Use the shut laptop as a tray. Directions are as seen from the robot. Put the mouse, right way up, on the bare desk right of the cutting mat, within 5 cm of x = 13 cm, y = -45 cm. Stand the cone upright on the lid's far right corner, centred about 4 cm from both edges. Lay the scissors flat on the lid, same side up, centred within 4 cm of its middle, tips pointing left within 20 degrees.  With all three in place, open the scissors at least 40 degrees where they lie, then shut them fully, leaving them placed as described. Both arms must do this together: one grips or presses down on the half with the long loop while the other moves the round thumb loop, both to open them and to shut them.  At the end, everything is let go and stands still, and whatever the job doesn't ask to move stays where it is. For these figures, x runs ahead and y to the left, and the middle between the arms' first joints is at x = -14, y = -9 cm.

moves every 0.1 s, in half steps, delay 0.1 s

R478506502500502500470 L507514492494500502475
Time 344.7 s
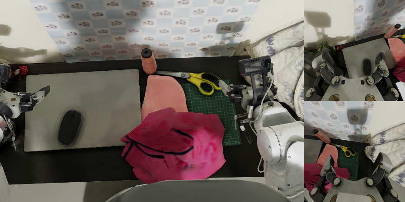C576 R556716325482557580598502521121e579710203 L413709318519556580597499478120e420703197

R455510507498502500470 L513526485486502503475
R431514509498502500480 L520536479482502505484
R427512510498504500495 L522536478481502507500
R421514510 L524538478479502506500
R425512510500502500500 L524540478479502506500e474490496
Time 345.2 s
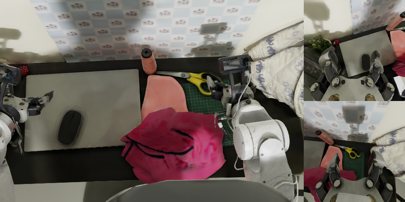C576 R542719326486559580599501517091e572711206 L417718312517569570597499477096e419703197

R425514510498504500500 L524538478480502504500e466488497
R421514510 L522544474477504506500
R449508506 L515528483486504505500
R451508506500502500500 L515526485486502503500
R441512509498506498500 L518536479482500505500e465486505
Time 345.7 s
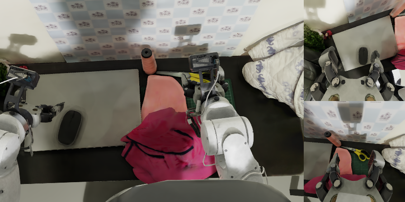C576 R528723329489560579599500513091e563711210 L422726307515580558597500476096e415701197

R419514510 L522542478479502506500e455480507
R449508508500502500500 L511528483486504505500
R451508508 L515528485486502503500
R439512511498504500500 L518536479482502505500
R425514514 L524542476477502506500e462480521
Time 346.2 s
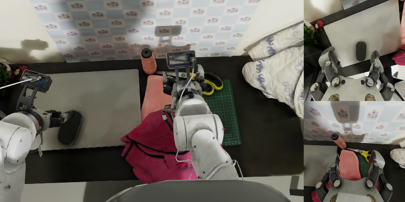C576 R513726331492561579600500510091e554710214 L426735302512589544597500474096e409698199

R451506510 L515526487486500503500e451474516
R459506511 L507524489490504505500
R459506517 L511526485488502505500
R455506515e486492531 L513526485488502505500e475482518
R465504513500502500500e496494532 L513520491490502501500e464476519
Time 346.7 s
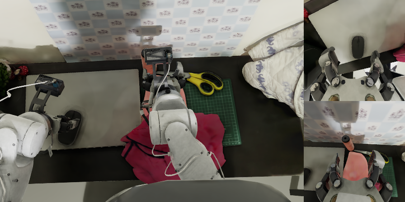C576 R502728334492561578600500510091e547709219 L429741298510594534596500474096e404696203

R473504512 L503516490492502503500
R481502507 L502510494
R484502505 L502510494496500502500e473478514
R485502507e505496518 L502510494494500502500e464472519
R485500507e508496523 L498508496496500504500
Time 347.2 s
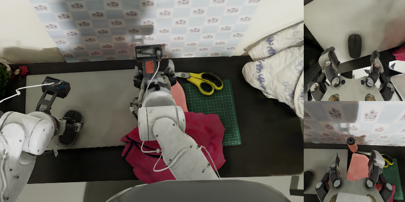C576 R497730335493562578600500509091e546707223 L431744297509595529596499473096e398691206

R487500507 L502508498496500502500
R487502507 L502508496e479480516
R486502505 L504508496496500502500e473474518
R488500503 L496506496
R494500502e509498513
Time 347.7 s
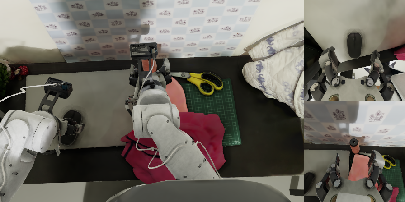C576 R494730337493562579600500509091e546707226 L432746296507596526596500473096e393687209

Re511500513 Le492492503
Le494492504
hold
hold
hold
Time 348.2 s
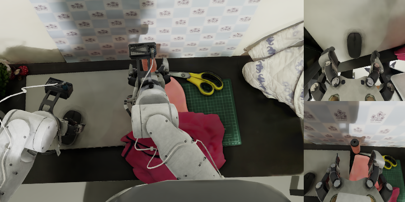C576 R493730337493561579600500509091e547706228 L432746295507597525596500473096e392686210

hold
R499512512 L500514500
R498526522 L500526500
R500536528 L502538498
R500538530 L502544496e494492506
R500538532e500490528 L502542496e491490507
R500538532e502488532 L496536498
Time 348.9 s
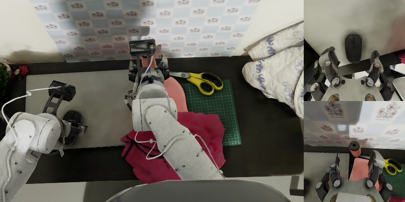C576 R493738343492561579600501509091e546705231 L432754296508596525596499473096e392686210

R502532528 L498528498
R502528522 L502524498
R499514512500500498460 L502514498498500500460
R500502506500500500460 L502506498498500500460
R498496502500500500460 L502500500500500500460
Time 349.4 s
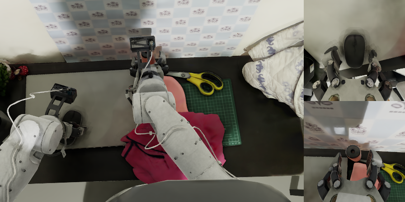C576 R493745348493562578600500509069e545703236 L431759295507597525596500474074e393686210

R498496502500500500460 L502500500500502500460
R498498502500500500460 L502500500500502500460
R498498500500500500466 L502500500500500500460
R500498500500500500466 L502500500500500500460
R500500500500500500466
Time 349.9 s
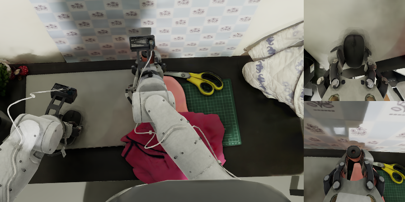C576 R493744348493562578600499509035e545703236 L431759296507597525596500473057e393686211

R500478498 L500482500
R500454498 L500464500
R500446500 L498456504e477474508
R502452502 L498458506e475472510
R502472502e515498513 L498476504
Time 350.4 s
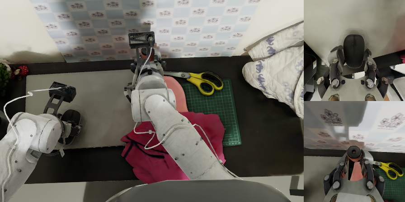C576 R493736347493562578600500509034e546703237 L432753295507597524596500473057e390684212

R502488502e513498511 L500490502
hold
hold
hold
R498500500500496500490 L502498502500508500490
R494500498500492500490 L504500502500514500490
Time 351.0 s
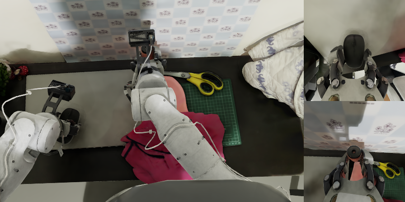C576 R493735348493562578600500510034e548703238 L432752295507597524596500472057e389682212

R490500493500490500490 L506500504500524500490
R489500491500488500490 L506502504500532500490
R485504487500482500490 L505500508502534500490e487478517
R483504485500480500490 L506502506500534500490e486478521
R483504485500480500490 L506500506500536502490
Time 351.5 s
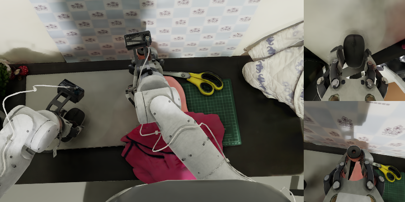C576 R489734346483562577598500522034e550704237 L434752296514597522586499448057e387680215

R483502487500480500490 L507500509500536500490
R483502487500480500490 L507500509502536500490
R483502487500480500490 L505502508502534500490
R483502485500480500490 L506502506500534500490
R483502485500480500490 L506500506500534500490
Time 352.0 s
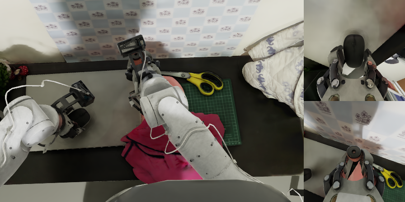C576 R484734342469562572592500540034e555705237 L437752297521597516563499423057e387677219

R481502486500478500490 L509500509500536500490
R483502487500478500490 L511502509500536500490
R485498489500480500490 L511500509502536500490
R483498489502480500490 L510500507502536500490
R481498488502480500490 L510500507500534500490
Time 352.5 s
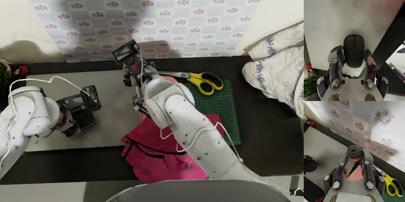C576 R478735338454562564581500559034e559704238 L439752298525597508531500405057e388676225

R483500489500480498490 L511502507500534500490
R485500489500482498490 L511500509500536500490e503482534
R487502491500484500490 L511500507500536500490e501476538
R489508491500486500490 L503500508500534502490
R492510495500490500490 L504502506500534500490
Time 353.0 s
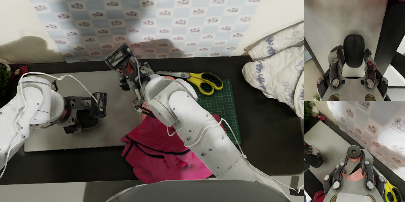C576 R474735335444562556571500571034e560704240 L443753299527596499499499400057e389672233

R496512496500494500490 L497512508502528502490
R498514498500496500490 L489518507502518506490
R498512498 L496516502500510504490
R500510498 L502512502
R500508500 L500512502e505482518
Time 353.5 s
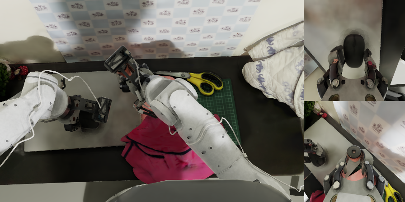C576 R473737335442561554568500573034e561703241 L443756300525597496484500401057e389663241

R500510500 L500514500e504478520
R500510498 L496512502
R500508498 L498512504
R500506498 L502508502
R500504498 L500504500e503484512
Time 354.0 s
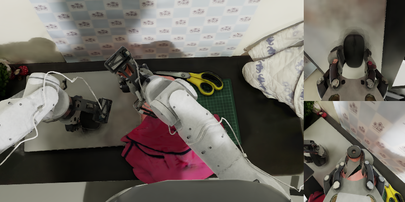C576 R473739335442561554568500573034e561704241 L443759301525597496484500401057e390661244

Le501484512
L496500502
hold
hold
hold
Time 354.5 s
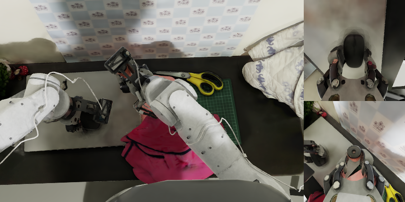C576 R473739334442561554568500573034e561704240 L443759300525597496484500401057e390659245

hold
hold
R500500500500498500539 L500500502500502500529
R500500500500498500539 L502500502500502500529
R502500502500500500533 L502500500498500500525
R502500502500500500514 L500500498498500500507
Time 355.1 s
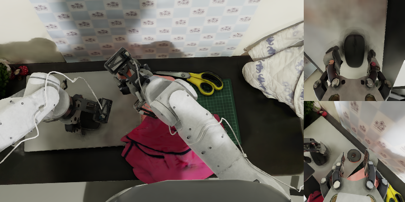C576 R473739334442562553568500574064e561704240 L443759301525597496483500401081e390659246

hold
hold
hold
hold
R507492492 L492478499
R515484485 L486454499
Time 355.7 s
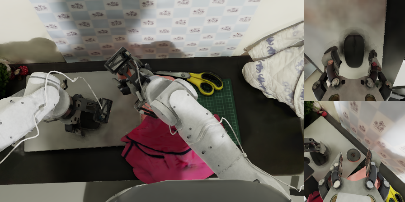C576 R473739334442562553568500574072e562704240 L443759300525597495483499401084e390658245

R520478479 L467444507502496500500
R524476478 L453448514502494500500
R524476480 L445454516502492502500e479450490
R514480473498498498523 L442462520502490502500e482452495
R507482464496496496523 L434470521502490504500
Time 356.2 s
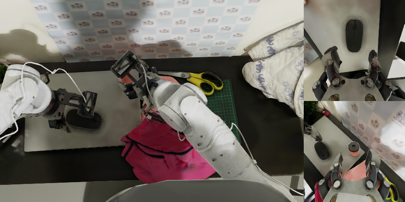C576 R478733329442562553567500574076e566705237 L433747302525597496488499401084e384651242

R501482458494494494515 L428478520500488504500
R498488472496496496500 L453486514500490502500
R486496475496494496500 L453484514502488504500
R476506468493490491500 L443480516500486504500
R467502465493488491500 L428476520500482504500e494462500
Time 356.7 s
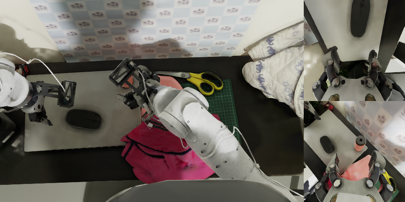C576 R478731321443568547564499577095e567705236 L420742306523597498497499400084e382645241

R477498480496494496500 L453482514502488504500
R470504474495490492500 L461480513502480504500
R457510463491484487500 L461476513498468504500
R439512459491480487500 L461472517498462506500
R439516465493478487500 L471474514499462508500e498474498
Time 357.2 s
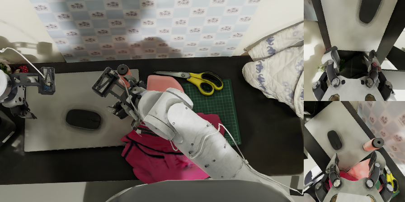C576 R470733313445575536555499584095e561704240 L408736309520598502518498402084e381639240

R436522471495478490500 L481478509500464506500e498474498
R436524477495478490500 L488478505498464506500
R433528479495476490500 L490478505498464506500
R433526481497476492500 L494478506498464506500
R461514489498486496500 L496488504500480502500
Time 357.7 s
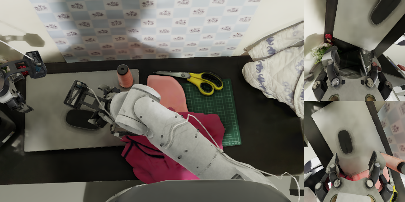C576 R454740307447582521536499593095e550699246 L404731312513599506551498414084e380634239

R467512489498490496500 L498490504500482502500
R463516489498486494500 L496488502498476504500
R457514485498486494500 L498486502498478502500
R474506494498492496500 L500492502500488500500
R480506494500494498500e489480517 L500492504500488502500
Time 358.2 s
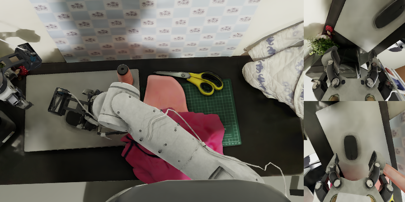C576 R445744304449585514525500597095e541694250 L402728312509599506566498425084e380633239

R480508494500494498500e490480519 L498490502500486502500
R484508495500492496500 L502490504500486502500
R484506495500494496500 L502492502500488502500
R482504495500494498500 L502492502500490500500
R484504495 L502492502500492500500
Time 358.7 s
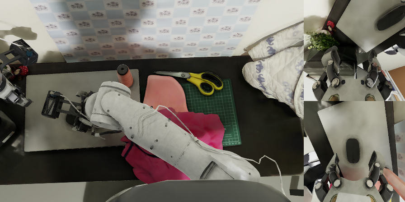C576 R441746303450586511520500598095e538690253 L402726313507600507575500434084e380632239

R486504497500496498500 L500494502500492502500
R486504495498494498500e487480513 L500494502498490500500
R488500497e493482513 L502494500498494500500e498508498
R496498502 L500496504e498510498
hold
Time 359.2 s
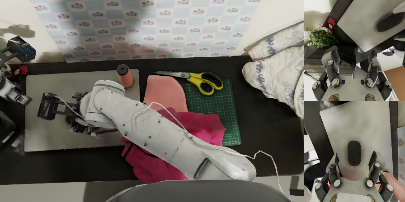C576 R438747302451587508517500599095e535686254 L402725313505600506579500438084e380633239

R496498498
R496498498
R496498498
hold
hold
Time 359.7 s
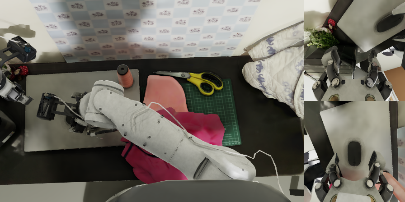C576 R438747302451587508517500599095e535686254 L402725313506600506579499438084e380633239

hold
R504518498
R506536496502498500500
R512552495
R512556497
R510548499
R504538496
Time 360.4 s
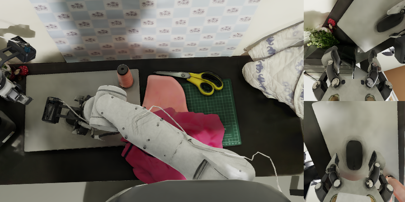C576 R439756302450586509516499599095e535687254 L402725313506600506579499439084e380633239

R500520496498498498460
R502508498498498498460e498494506
R500500502500500500460
R502502502502500500460
R504502502500500500460
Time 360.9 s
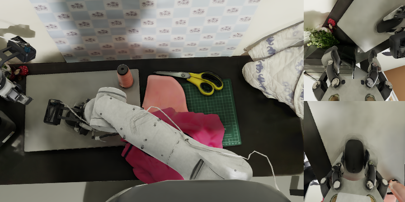C576 R439759301450587508515500599060e534686254 L402725313505600506579499439084e380633239

R504502500500500498460
R504502500500500498460
R506486502
R508468503
R506446506
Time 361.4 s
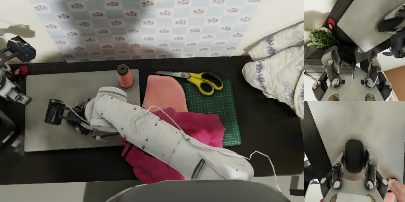C576 R440758301452587508515500599059e535687254 L402725313505600506579499439084e380633239

R506434506
R504444506
R502458504
R500478502
R498490504e507494509
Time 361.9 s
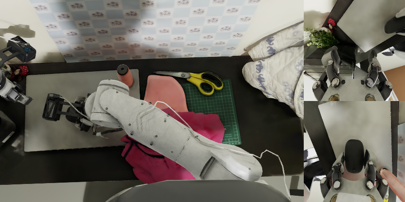C576 R442747302452587508515500599059e539687256 L402725313505600506579499439084e380633239

R498496502e507494509
R500496502
hold
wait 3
R511478507500502502490
R525460514500506502490
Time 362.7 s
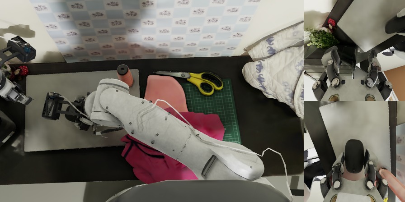C576 R442745302451587508515500599059e542687257 L402725313505600506579499439084e380633239

R542434525502510500490
R550416528502512500490
R564412529502512502490
R578420524500510502490
R579448514500506502490e577494520
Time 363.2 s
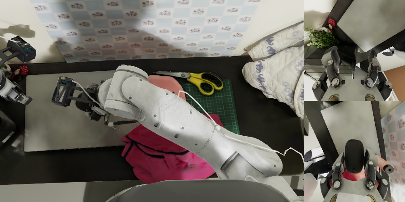C576 R457726308452587512525500597059e553687260 L402725313505600506579499439084e380633239

R574470506502504502490e579492516
R576486504
R548492502
R546498496
R559502489e572486504
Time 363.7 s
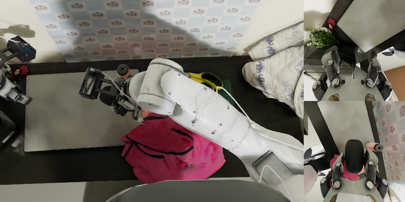C576 R471721309452587514526499596059e568686262 L402725313505600506579499439084e380633239

R575508492e588478503
R554504498
R551504494
R561504489
R575506492e577478486
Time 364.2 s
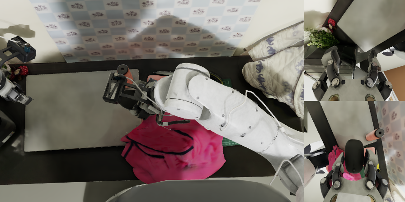C576 R486722306452587513526500597059e583684261 L402725313505600506579499439084e380633239

R549504494e556472496
R552504498
R561504491
R575506492
R549504494
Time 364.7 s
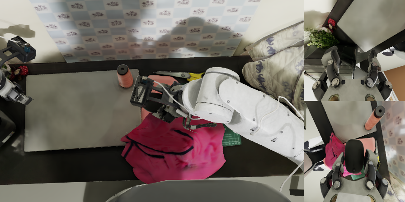C576 R501723305452587514526500597059e598680256 L402725313505600506579499439084e380633239

R551504494e546476481
R561502489e556470474
R579506492
R549504494
R549506494
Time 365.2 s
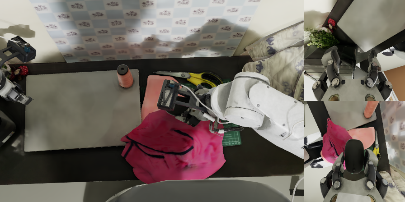C576 R517724303452587514527499596059e612674248 L402725313505600506579499439084e380633239

R561504489
R577506490
R551504494
R549508492
R559512485
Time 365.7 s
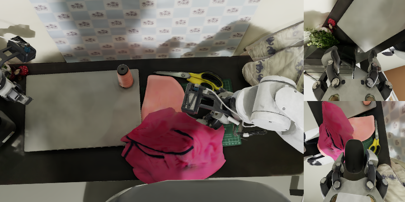C576 R530725301451586514526499597059e621669240 L402725313505600506579499439084e380633239

R575516484
R549510490
R549514488
R558518482
R574526480
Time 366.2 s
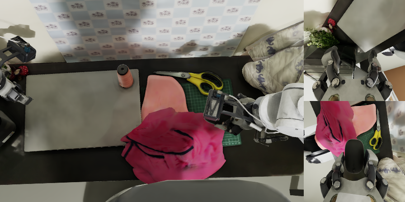C576 R543727298451586513526500597059e627663232 L402725313505600506579499439084e380633239

R547518486
R547522484
R554526478
R570536471
R546526479
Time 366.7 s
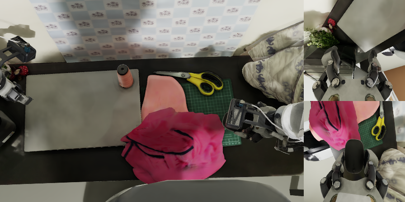C576 R558733293451586514526499597059e632655223 L402725313505600506579499439084e380633239

R546528477
R550532474
R567542467
R544528477
R544528477
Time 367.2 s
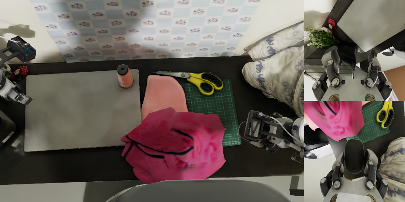C576 R569739288451586514526499596059e634649217 L402725313505600506579499439084e380633239

R550532474
R565542465
R544530475
R538536479
R540546479
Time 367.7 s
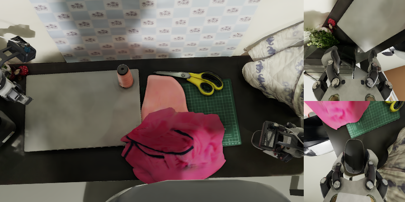C576 R580747283451586514526499597059e635645214 L401725313505600506579499439084e380633239

R544552475
R527536482
R511532491
R502534496
R500534496
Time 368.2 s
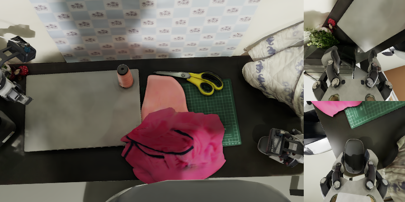C576 R587756280452587514526499596059e635647215 L401725313505600506579499439084e380633239

R500528496
R500522496
R500514496
R500512498
R500514498
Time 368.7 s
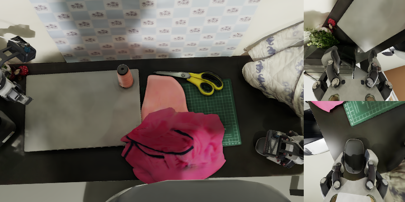C576 R587761279452587514527500596059e634650216 L401725313505600506579499439084e380633239

R500518496
R500518496
R500514496
R500508498
R500506498
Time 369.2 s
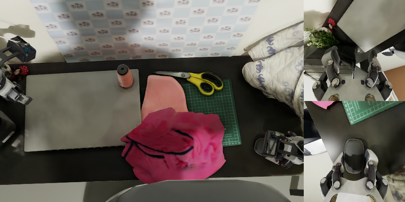C576 R587763279452586514527500596059e634652217 L401725313505600506579499439084e380633239

R500504498
R500502498
R500502496
R500502496
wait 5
R500502498500500500526
R500502498500500500526
R500502498500500500522
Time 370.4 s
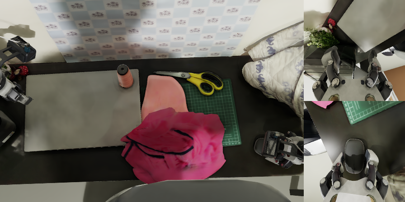C576 R587764278452587513527500596079e634653217 L401725313505600506579499439084e380633239

R500498506500502500506
R500498506
R498496506
R500496504
R496476504
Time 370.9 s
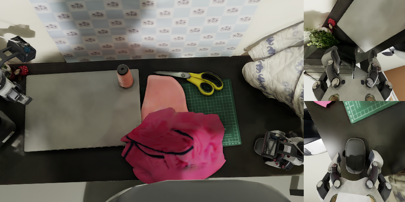C576 R587764279452587514527500596084e634651217 L401725313505600506579499439084e380633239

R492454505
R482430519502500498522
R474416528502500498522
R463436543502498500514
R460464555
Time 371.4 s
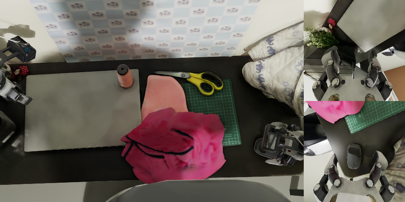C576 R582749284453587513527500596105e634649217 L401725313505600506579499439084e380633239

R455476559
R455480561
R455486561
R453488561
R453490561
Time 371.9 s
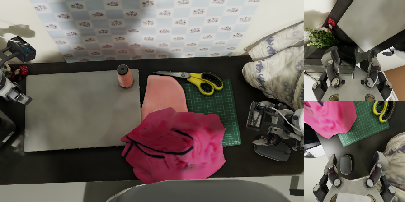C576 R570746298453587513527500596105e631658224 L401725313505600506579499439084e380633239

R451494560
R449496558
R449500556
R447504556
R448508554
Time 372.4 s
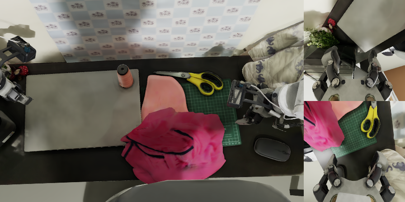C576 R560745311453587514527499596105e624668235 L401725313505600506579499439084e380633239

R448514550502498500500
R448518548
R450520546
R470512528
R476510524
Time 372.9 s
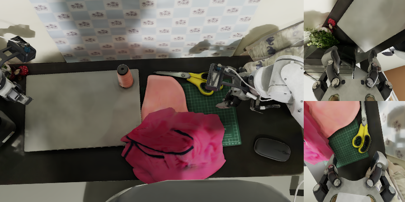C576 R547749323452587514526499597105e613675246 L401725313505600506579499439084e380633239

R476514528
R470512526500498500500
R476510520
R483508517
R487506511e488490519
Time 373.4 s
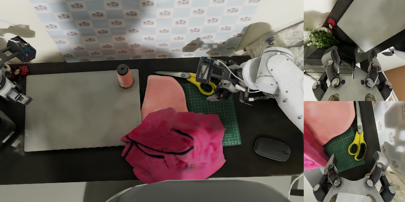C576 R540752329452587514525498597105e606677252 L401725313505600506579499439084e380633239

R491506509e493488517
R493504510
R491504509
R491504507
R491506507
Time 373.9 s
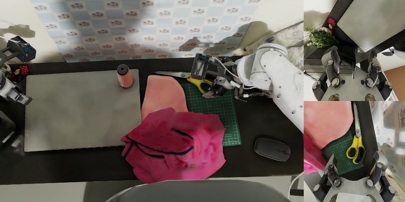C576 R538752332452587514526498597105e603676255 L401725313505600506579499439084e380633239

R491506507
R494504506
Re499490508
Re504490506
R506500498
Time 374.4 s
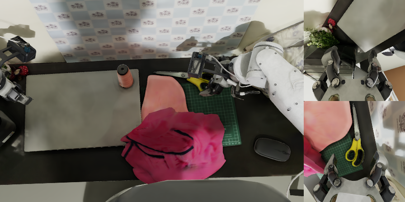C576 R536753333452586514525498597105e602676257 L401725313505600506579499439084e380633239

R506500498
hold
hold
hold
R502520498
R502540496
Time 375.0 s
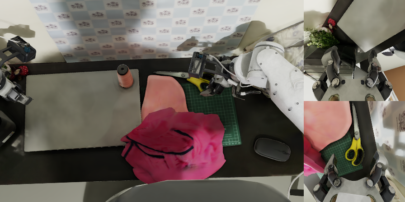C576 R537754333452586515526498597105e601676257 L401725313505600506579499439084e380633239

R500552494
R498548494498502500500
R498542496
R498538496
R498522496500500500460
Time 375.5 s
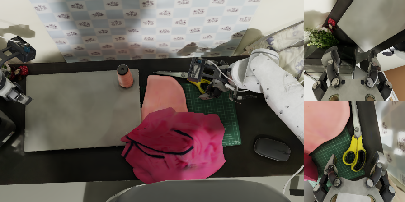C576 R537764333452587515527498596105e599679257 L401725313505600506579499439084e380633239

R498508496500498500460
R498502500500500500460
R500502500500500500460
R500502500500500500460
R500500500500500498460
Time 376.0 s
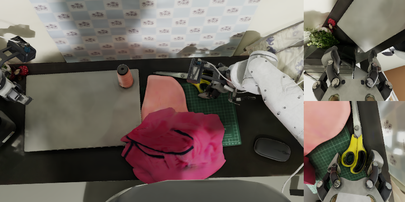C576 R537765333452586515527498596085e598679257 L401725313505600506579499439084e380633239

R500484496
R499466492
R500446494
R498434494e534470497
R498444498e528472498
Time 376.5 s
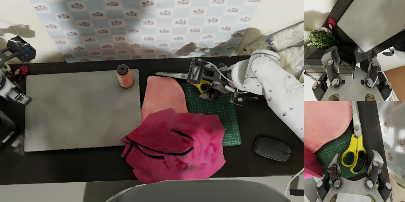C576 R537759330453587514527499596085e602678256 L401725313505600506579499439084e380633239

R502458498
R502480498
R500490502
R500494502
R500496502
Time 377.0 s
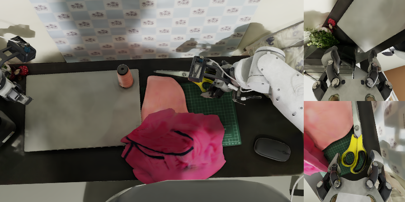C576 R537752329453587514526498596085e605674255 L401725313505600506579499439084e380633239

R500496504
R500496504
R500496502
hold
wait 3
R498476496500494502490 L502498498500492500531
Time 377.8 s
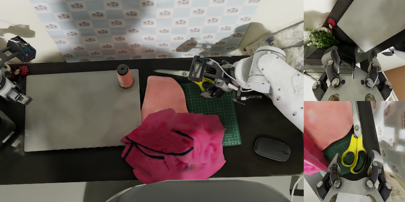C576 R537752330453587515527498596085e606673255 L401725313505600506579499439084e380633239

R497452492500488502490 L504498496500484500531
R496432494500486500490 L506496494498480500519
R495428492502486500490 L508496495498478500500
R493426491502484500490 L508494497498478500500
R496456494500490500490 L506496496498488500500
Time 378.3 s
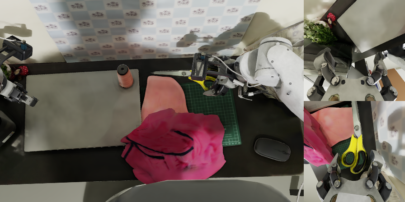C576 R536739327451587509516499599085e608669256 L402725312504600506588499453114e380633238

R483458493502492500490 L504496498498488500500
R471452482500490498490 L506496496498482500500
R459440481502488500490 L508496497498478500500
R475462488502492500490 L508496497500486500500
R461478487 L508496499500488502500
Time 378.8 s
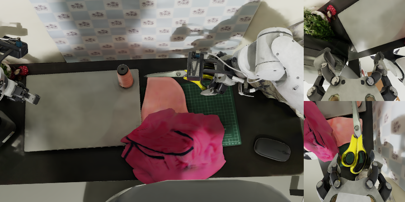C576 R530725324450586505507498600085e608665258 L403724311503600504595499468114e380633238

R443484482500496500490 L508496497498480500500
R426478474500494502490 L510494497498478500500
R453486482 L506496498498488500500
R453492482 L508496497498488500500
R441496481 L508496497498480500500
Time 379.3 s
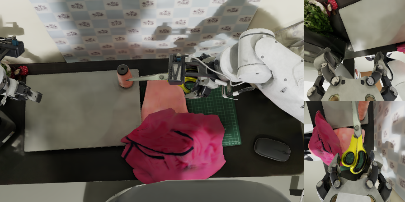C576 R518721320450586505507498600085e604665261 L404723310501600503599499484114e380633238

R424492474 L510496497498478500500
R449494482 L508498499498486500500
R449498484 L508498497498488500500
R439500485 L508498497496482500500
R423498480 L508498497496478500500
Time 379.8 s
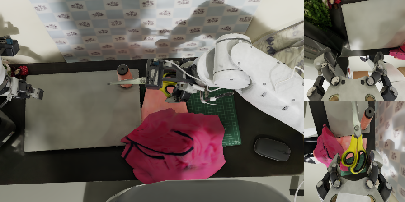C576 R504720316450586505507498600085e598666265 L405722309501600501600499500114e380633239

R451500488 L506498498498486500500
R453504490 L504500498498486500500
R440508491 L506500498496480498500
R425508484 L508500499496478498500
R451506488 L504500500498486500500
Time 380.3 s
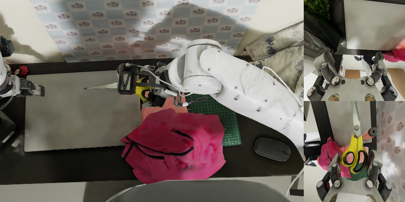C576 R487720313449586505506498600085e587668269 L406722308502600498598498519114e381633240

R453512490 L504500500498486500500
R440518491 L506500500496480498500
R425520484 L506500500496478498500
R451516488 L504500502498486500500
R459526491 L504502502498486498500
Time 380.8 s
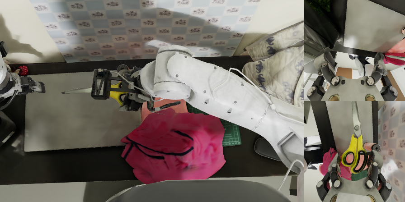C576 R474723311449586505506498600085e576670272 L407722308503600496594498533114e381634240

R452542494 L506502500496480498500
R441550485 L506502500496478498500e505494508
R461534487 L506502502498486498500e505490508
R469540490e463522489 L500500502498486500500
R466556493e457526485 L502500502496480500500
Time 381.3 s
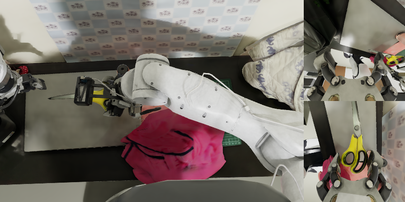C576 R463732310450586505506497600085e565673271 L408722308506600494587498549114e382634242

R459568485 L504502502496478498500
R473546488 L504502502496486498500
R477548490 L504502500496486498500
R470556494 L508500501496482498500
R471562488 L506502502496482498500
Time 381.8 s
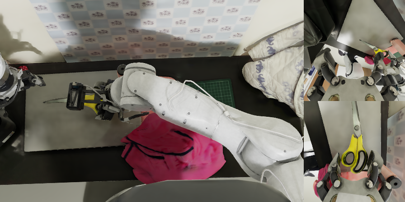C576 R456743309449586505506498600085e557677269 L409723308509599492579498562114e382634242

R479546488 L504502502498486498500
R489538493 L504502502498486500500
R494536496 L504500500496484498500e504488506
R496534494 L502502500498486498500e507476509
R498528494 L496500502498490502500
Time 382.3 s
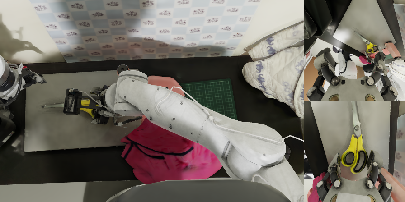C576 R452754308449586505506498600085e550679266 L411723308513599491568498574114e383634243

R498522494 L498500502498494502500
R498516496 L500500502500496500500
R498514494 L500500500500494500500
R498514496 L500500500498492500500e508480507
R498516496 L500500500498494502500
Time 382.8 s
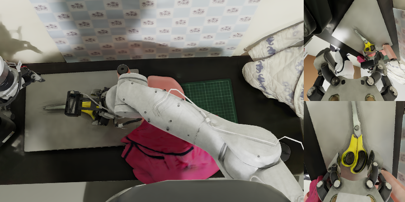C576 R452757308449586505506498600085e548680265 L411723308514598490563499577114e384630244

R498516496 L498498502500496502500
R498512494
R498508494
R498504496 Le506490506
R498504496 Le506490506
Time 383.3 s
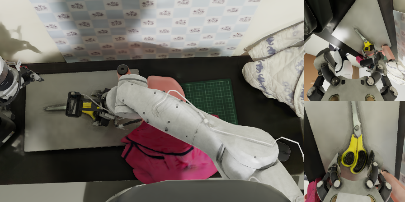C576 R452760308449586505506498600084e547680265 L411723308514598490561499579114e384628245

R498502496
R498502496
R498502496
hold
hold
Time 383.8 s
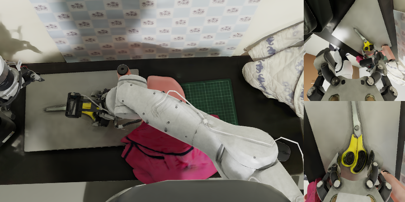C576 R451760307450586504506498600084e547681264 L411723308514599490561500579114e385627246

hold
hold
R500500500500498498517
R500500500500498500517
R500498502500500500514
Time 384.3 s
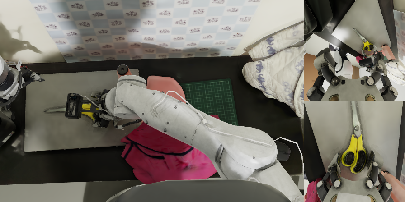C576 R451760307450586504505499600097e547681264 L411723308514599490561499579114e385627246

R504500502
hold
hold
hold
R500480500
R500462500
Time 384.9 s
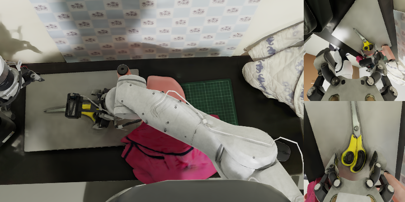C576 R452759307450587504505499600100e547680265 L411723308514599490561499579114e385627246

R505462508500510500460
R513474513498520496460
R519488514496524494460
R519492514496526496460
R523498516496528496464
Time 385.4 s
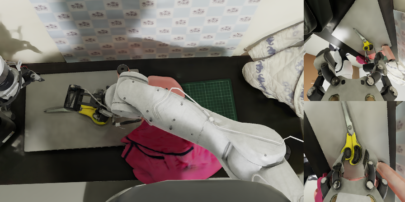C576 R455753310454588510520499598050e550680266 L411723308514599490561499579114e385627246

R521500512496526494478
R512500505498516496492
R508500503498514498500
R510502505498514498500
R510500505498514498500
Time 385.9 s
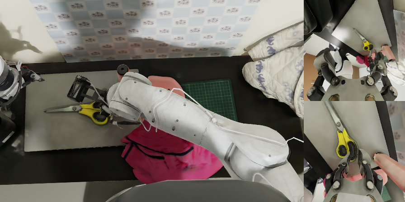C576 R459753313461590517538499593021e552681266 L411723308514599490561499579114e385627246

R508500505498510498500
R506506502498508498500
R506510502498508498500
R502510498
R500506498
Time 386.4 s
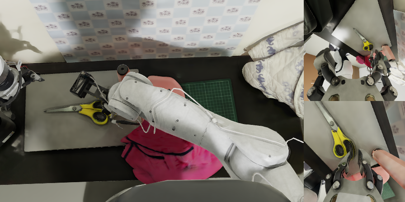C576 R462754315464591519546500589021e552681265 L411723308514599490561499579114e385627246

R498502498
hold
R496502498
R496502498
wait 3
R500504498 L515512491498494498500
R500508496 L529522482496490496500
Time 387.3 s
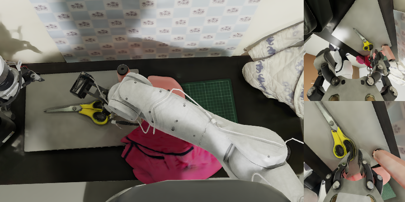C576 R461754314464591519546500589021e551681265 L411723308514599490561499580114e385627246

R500510496 L543532469494486496500
R502510498 L547536466492484495500
R502508498 L541530469494488498500
R500506498 L541532469494488498500
R500508498 L547538464492484495500
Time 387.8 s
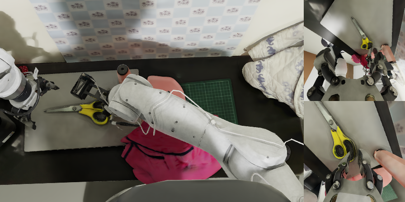C576 R461756314464591519546500589021e551682265 L422730302520597489550500587114e386627247

R500506498 L547536466492486493500
R502506498 L547534466494486494500e511498513
R500506500 L551536468494484494500e515492517
R500508500 L543536465494486498500
R500508498 L543538467494486498500
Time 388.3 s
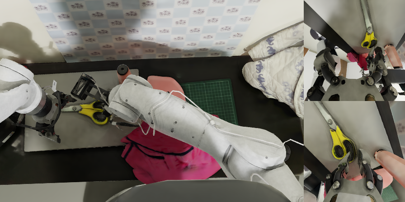C576 R461757314464591519546500589021e551682264 L435739295527595488536502593114e387629249

R502506498 L549542464492486495500
R502506498 L547538468494488496500e518508521
R502506500 L538536475496494498500e520506522
R502506500 L525532482498498500500
R500506500 L521528486
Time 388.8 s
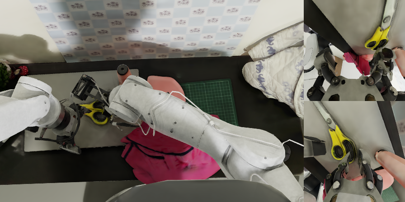C576 R461758314464591519546500589021e551683264 L447749288531594487526504596114e391632253

R500504498 L517522489498498500500
R500504498 L517518491
L510512497
L506510498
R500504498 L506510500
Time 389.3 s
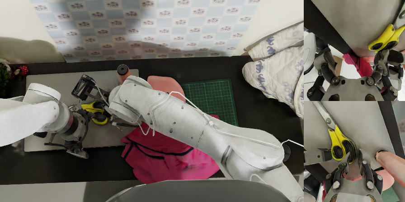C576 R461759314464591519546500589021e550683264 L450753286532594487526505597114e393635255

R500504498 L508510499
R502504500 L508510499
L508512499
L504510500
R500502500500502500479 L502504502e508496507
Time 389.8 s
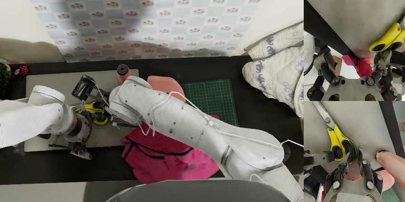C576 R461759314464591519546500589021e550683264 L452755285532594487526505597114e394636256

R500502500500502500479 Le506494504
R500502500500500500490
R500502500500500500490
R500502500500500500490
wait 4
L504504506500498498500
L509510513
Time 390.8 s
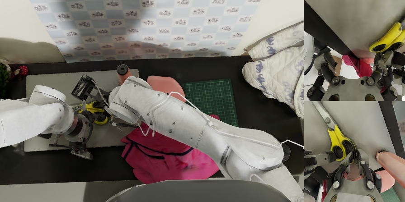C576 R461759314464591519546500589011e550683264 L452756286532594487525505597114e395636257

L513512513
L515508511
L510512507
L504516502
L502514500
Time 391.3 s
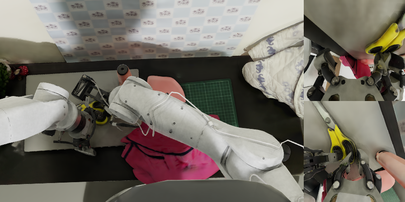C576 R461759314464591519546500589011e550683264 L454759288533594487525505597114e398639259

L502510500
L496504494498506500500
L489502487498514502500
L479500480496522502500
L472498478496530502500
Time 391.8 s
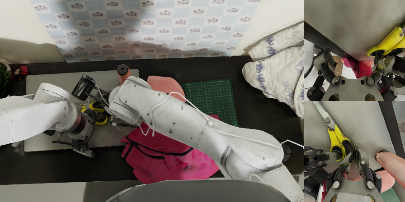C576 R461759314464591519546500589011e550683264 L453760287531594484532506595114e398639260

L466498477496532504500
L464498479496532504500
L459498483498534502500
L457498485498534502500
L459500489498532502500e519482514
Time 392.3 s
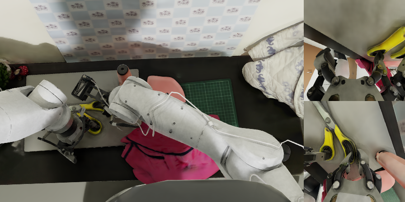C576 R461759314464591519546500589011e550683264 L444759281523593472559509580114e400637261

L464500493500528502500e519482514
L470500496502520502500
L474502498502516502500
L478502498500516502500
L480500500500514502500
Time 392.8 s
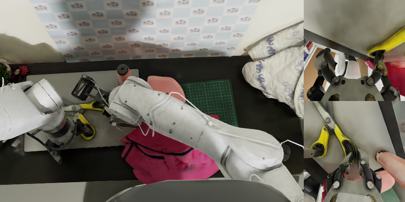C576 R461759314463591519546500589011e550683264 L436759279517593468574510566114e402634262

L482500501500512502500
L486502501500508500500
L486502501502508500500
L482502501502510502500
L484500501500508502500
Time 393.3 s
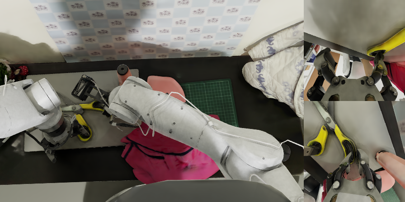C576 R461759314463591519546500589011e550683264 L433759278513593466580509559114e403634263

L492500501
hold
hold
hold
L498492504
L500480504
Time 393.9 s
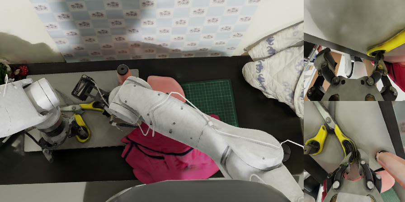C576 R461759314463591519546500589011e550683264 L432759278512593466582510557114e403633263

L487478489
L474484470
L467496461
L471502462
L484512473
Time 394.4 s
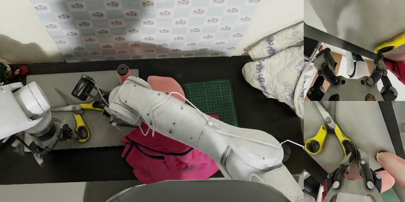C576 R461759314464591519546500589011e550683264 L426756274511594467582510557114e399630260

L497520486
L506518496e498520500
L510512503e500518500
L522506504500492498500
L530502500500486498500
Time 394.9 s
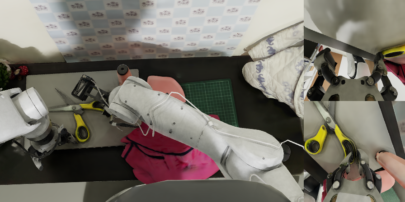C576 R461759314464591519546500589011e550683264 L425760273512594467581510558115e398633259

L542500497498478498500
L551500494498472498500
L554498496498470498500
L554498496498470498500
L554500500500470498500
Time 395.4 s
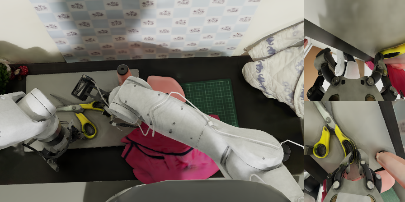C576 R461759314464591519546500589011e550683264 L435760274519594471566510575114e396635258

L554500502500470498500
L554500506500468496500
L549500510502470494500
L532500504500482496500
L526498504500486498500
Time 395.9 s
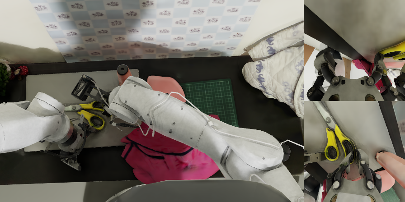C576 R461759314464591519546500589011e550683264 L447760277527594479543508590114e395638257

L527500508502484498500
L530500506502486496500
L524500504500488496500
L520498504500490498500
L520498504500490498500
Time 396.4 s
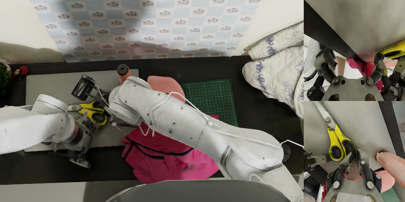C576 R461759314464591519546500589011e550683264 L451761280530594484530506595114e395639257

L518498501500492498500
L518500503500494498500
L518500503500492496500
L518498505502492496500
L511498507
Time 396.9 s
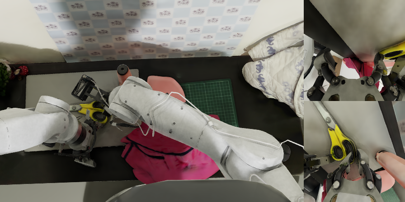C576 R461759314464591519546500589011e550683264 L454761280532594486524506597114e395640257

L508496507
L508496507
L508496507
L508496507
L508496507
L506496504
L506496504
L504496504
L504498504
L504498504
L502498504
L502498502
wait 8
R502500500500500500514 L500496498
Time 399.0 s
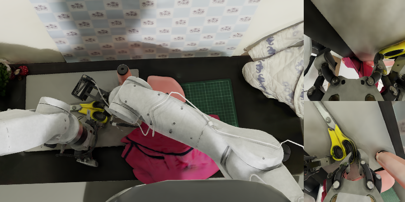C576 R461759314464591519546500589011e550683264 L455761280533594487523505597114e395640256

R502500502500500500506 L500494494
R502486502 L501482492
R496470500 L499474486
R492458505 L485470481
R491452509 L474470476494502502500
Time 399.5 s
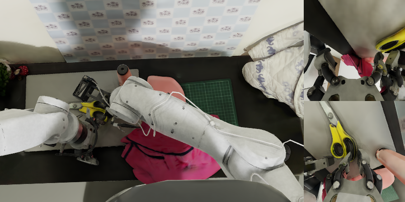C576 R463758313465592518546500589017e552683264 L456756281534594490522502597114e393637255

R494442506502500504540 L457458481496502504500
R494432502502500504540 L449446484
R497424492502500504533 L446434496
R497420482502500504515 L445430506
R497426482504500504505 L451436512
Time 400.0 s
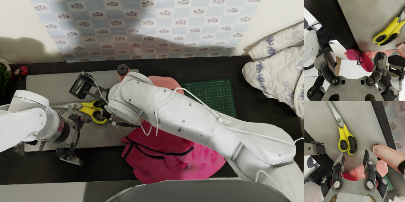C576 R464744310465592518546501589061e556680267 L445739282533594489523503597114e385628245

R497434486 L455444509
R497450492 L468460502
R496462498 L476474500
R494474502 L485492493
R494482504 L489502489
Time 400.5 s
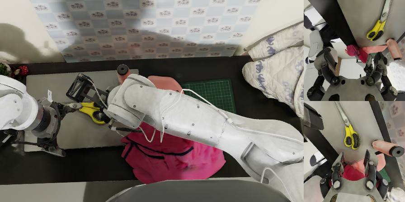C576 R464735307465592518546500589062e560679268 L439729286533594490523503597114e381623239

R494486506 L493506485
R494488506 L493508483
R496488506 L493508483494500502500
R496488506 L495508484494500502500e504494504
R496490504 L497506490
R498494502 L498502496
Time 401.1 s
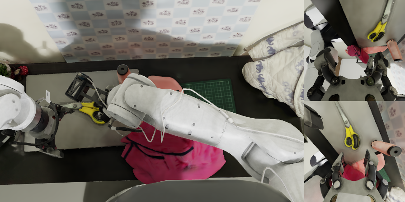C576 R464734307464591519546500589062e560678268 L437729284532594488523505597114e381622239

R498498502
hold
hold
hold
hold
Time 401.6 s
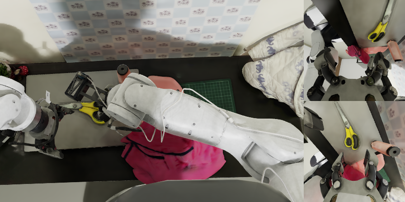C576 R463733308464591519546500589062e560678268 L437729284532594488523505597114e382622239

hold
hold
hold
hold
hold
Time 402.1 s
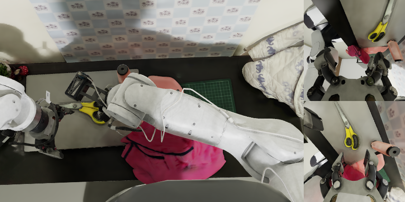C576 R464734308464591519546500589062e560678268 L437729284532594488523505597114e382622239

hold
hold
hold
hold
hold
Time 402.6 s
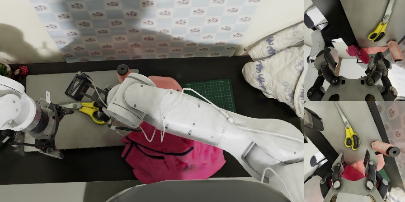C576 R463733308464591519546500589062e560678268 L437729284532594488523505597114e382622239

hold
hold
hold
hold
hold
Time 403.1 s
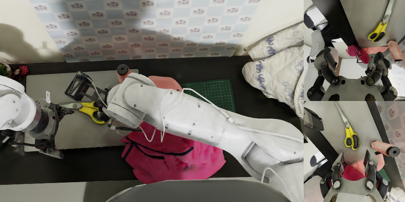C576 R463733308464591519546500589062e560678268 L437729284532594488523505597114e382622239

done
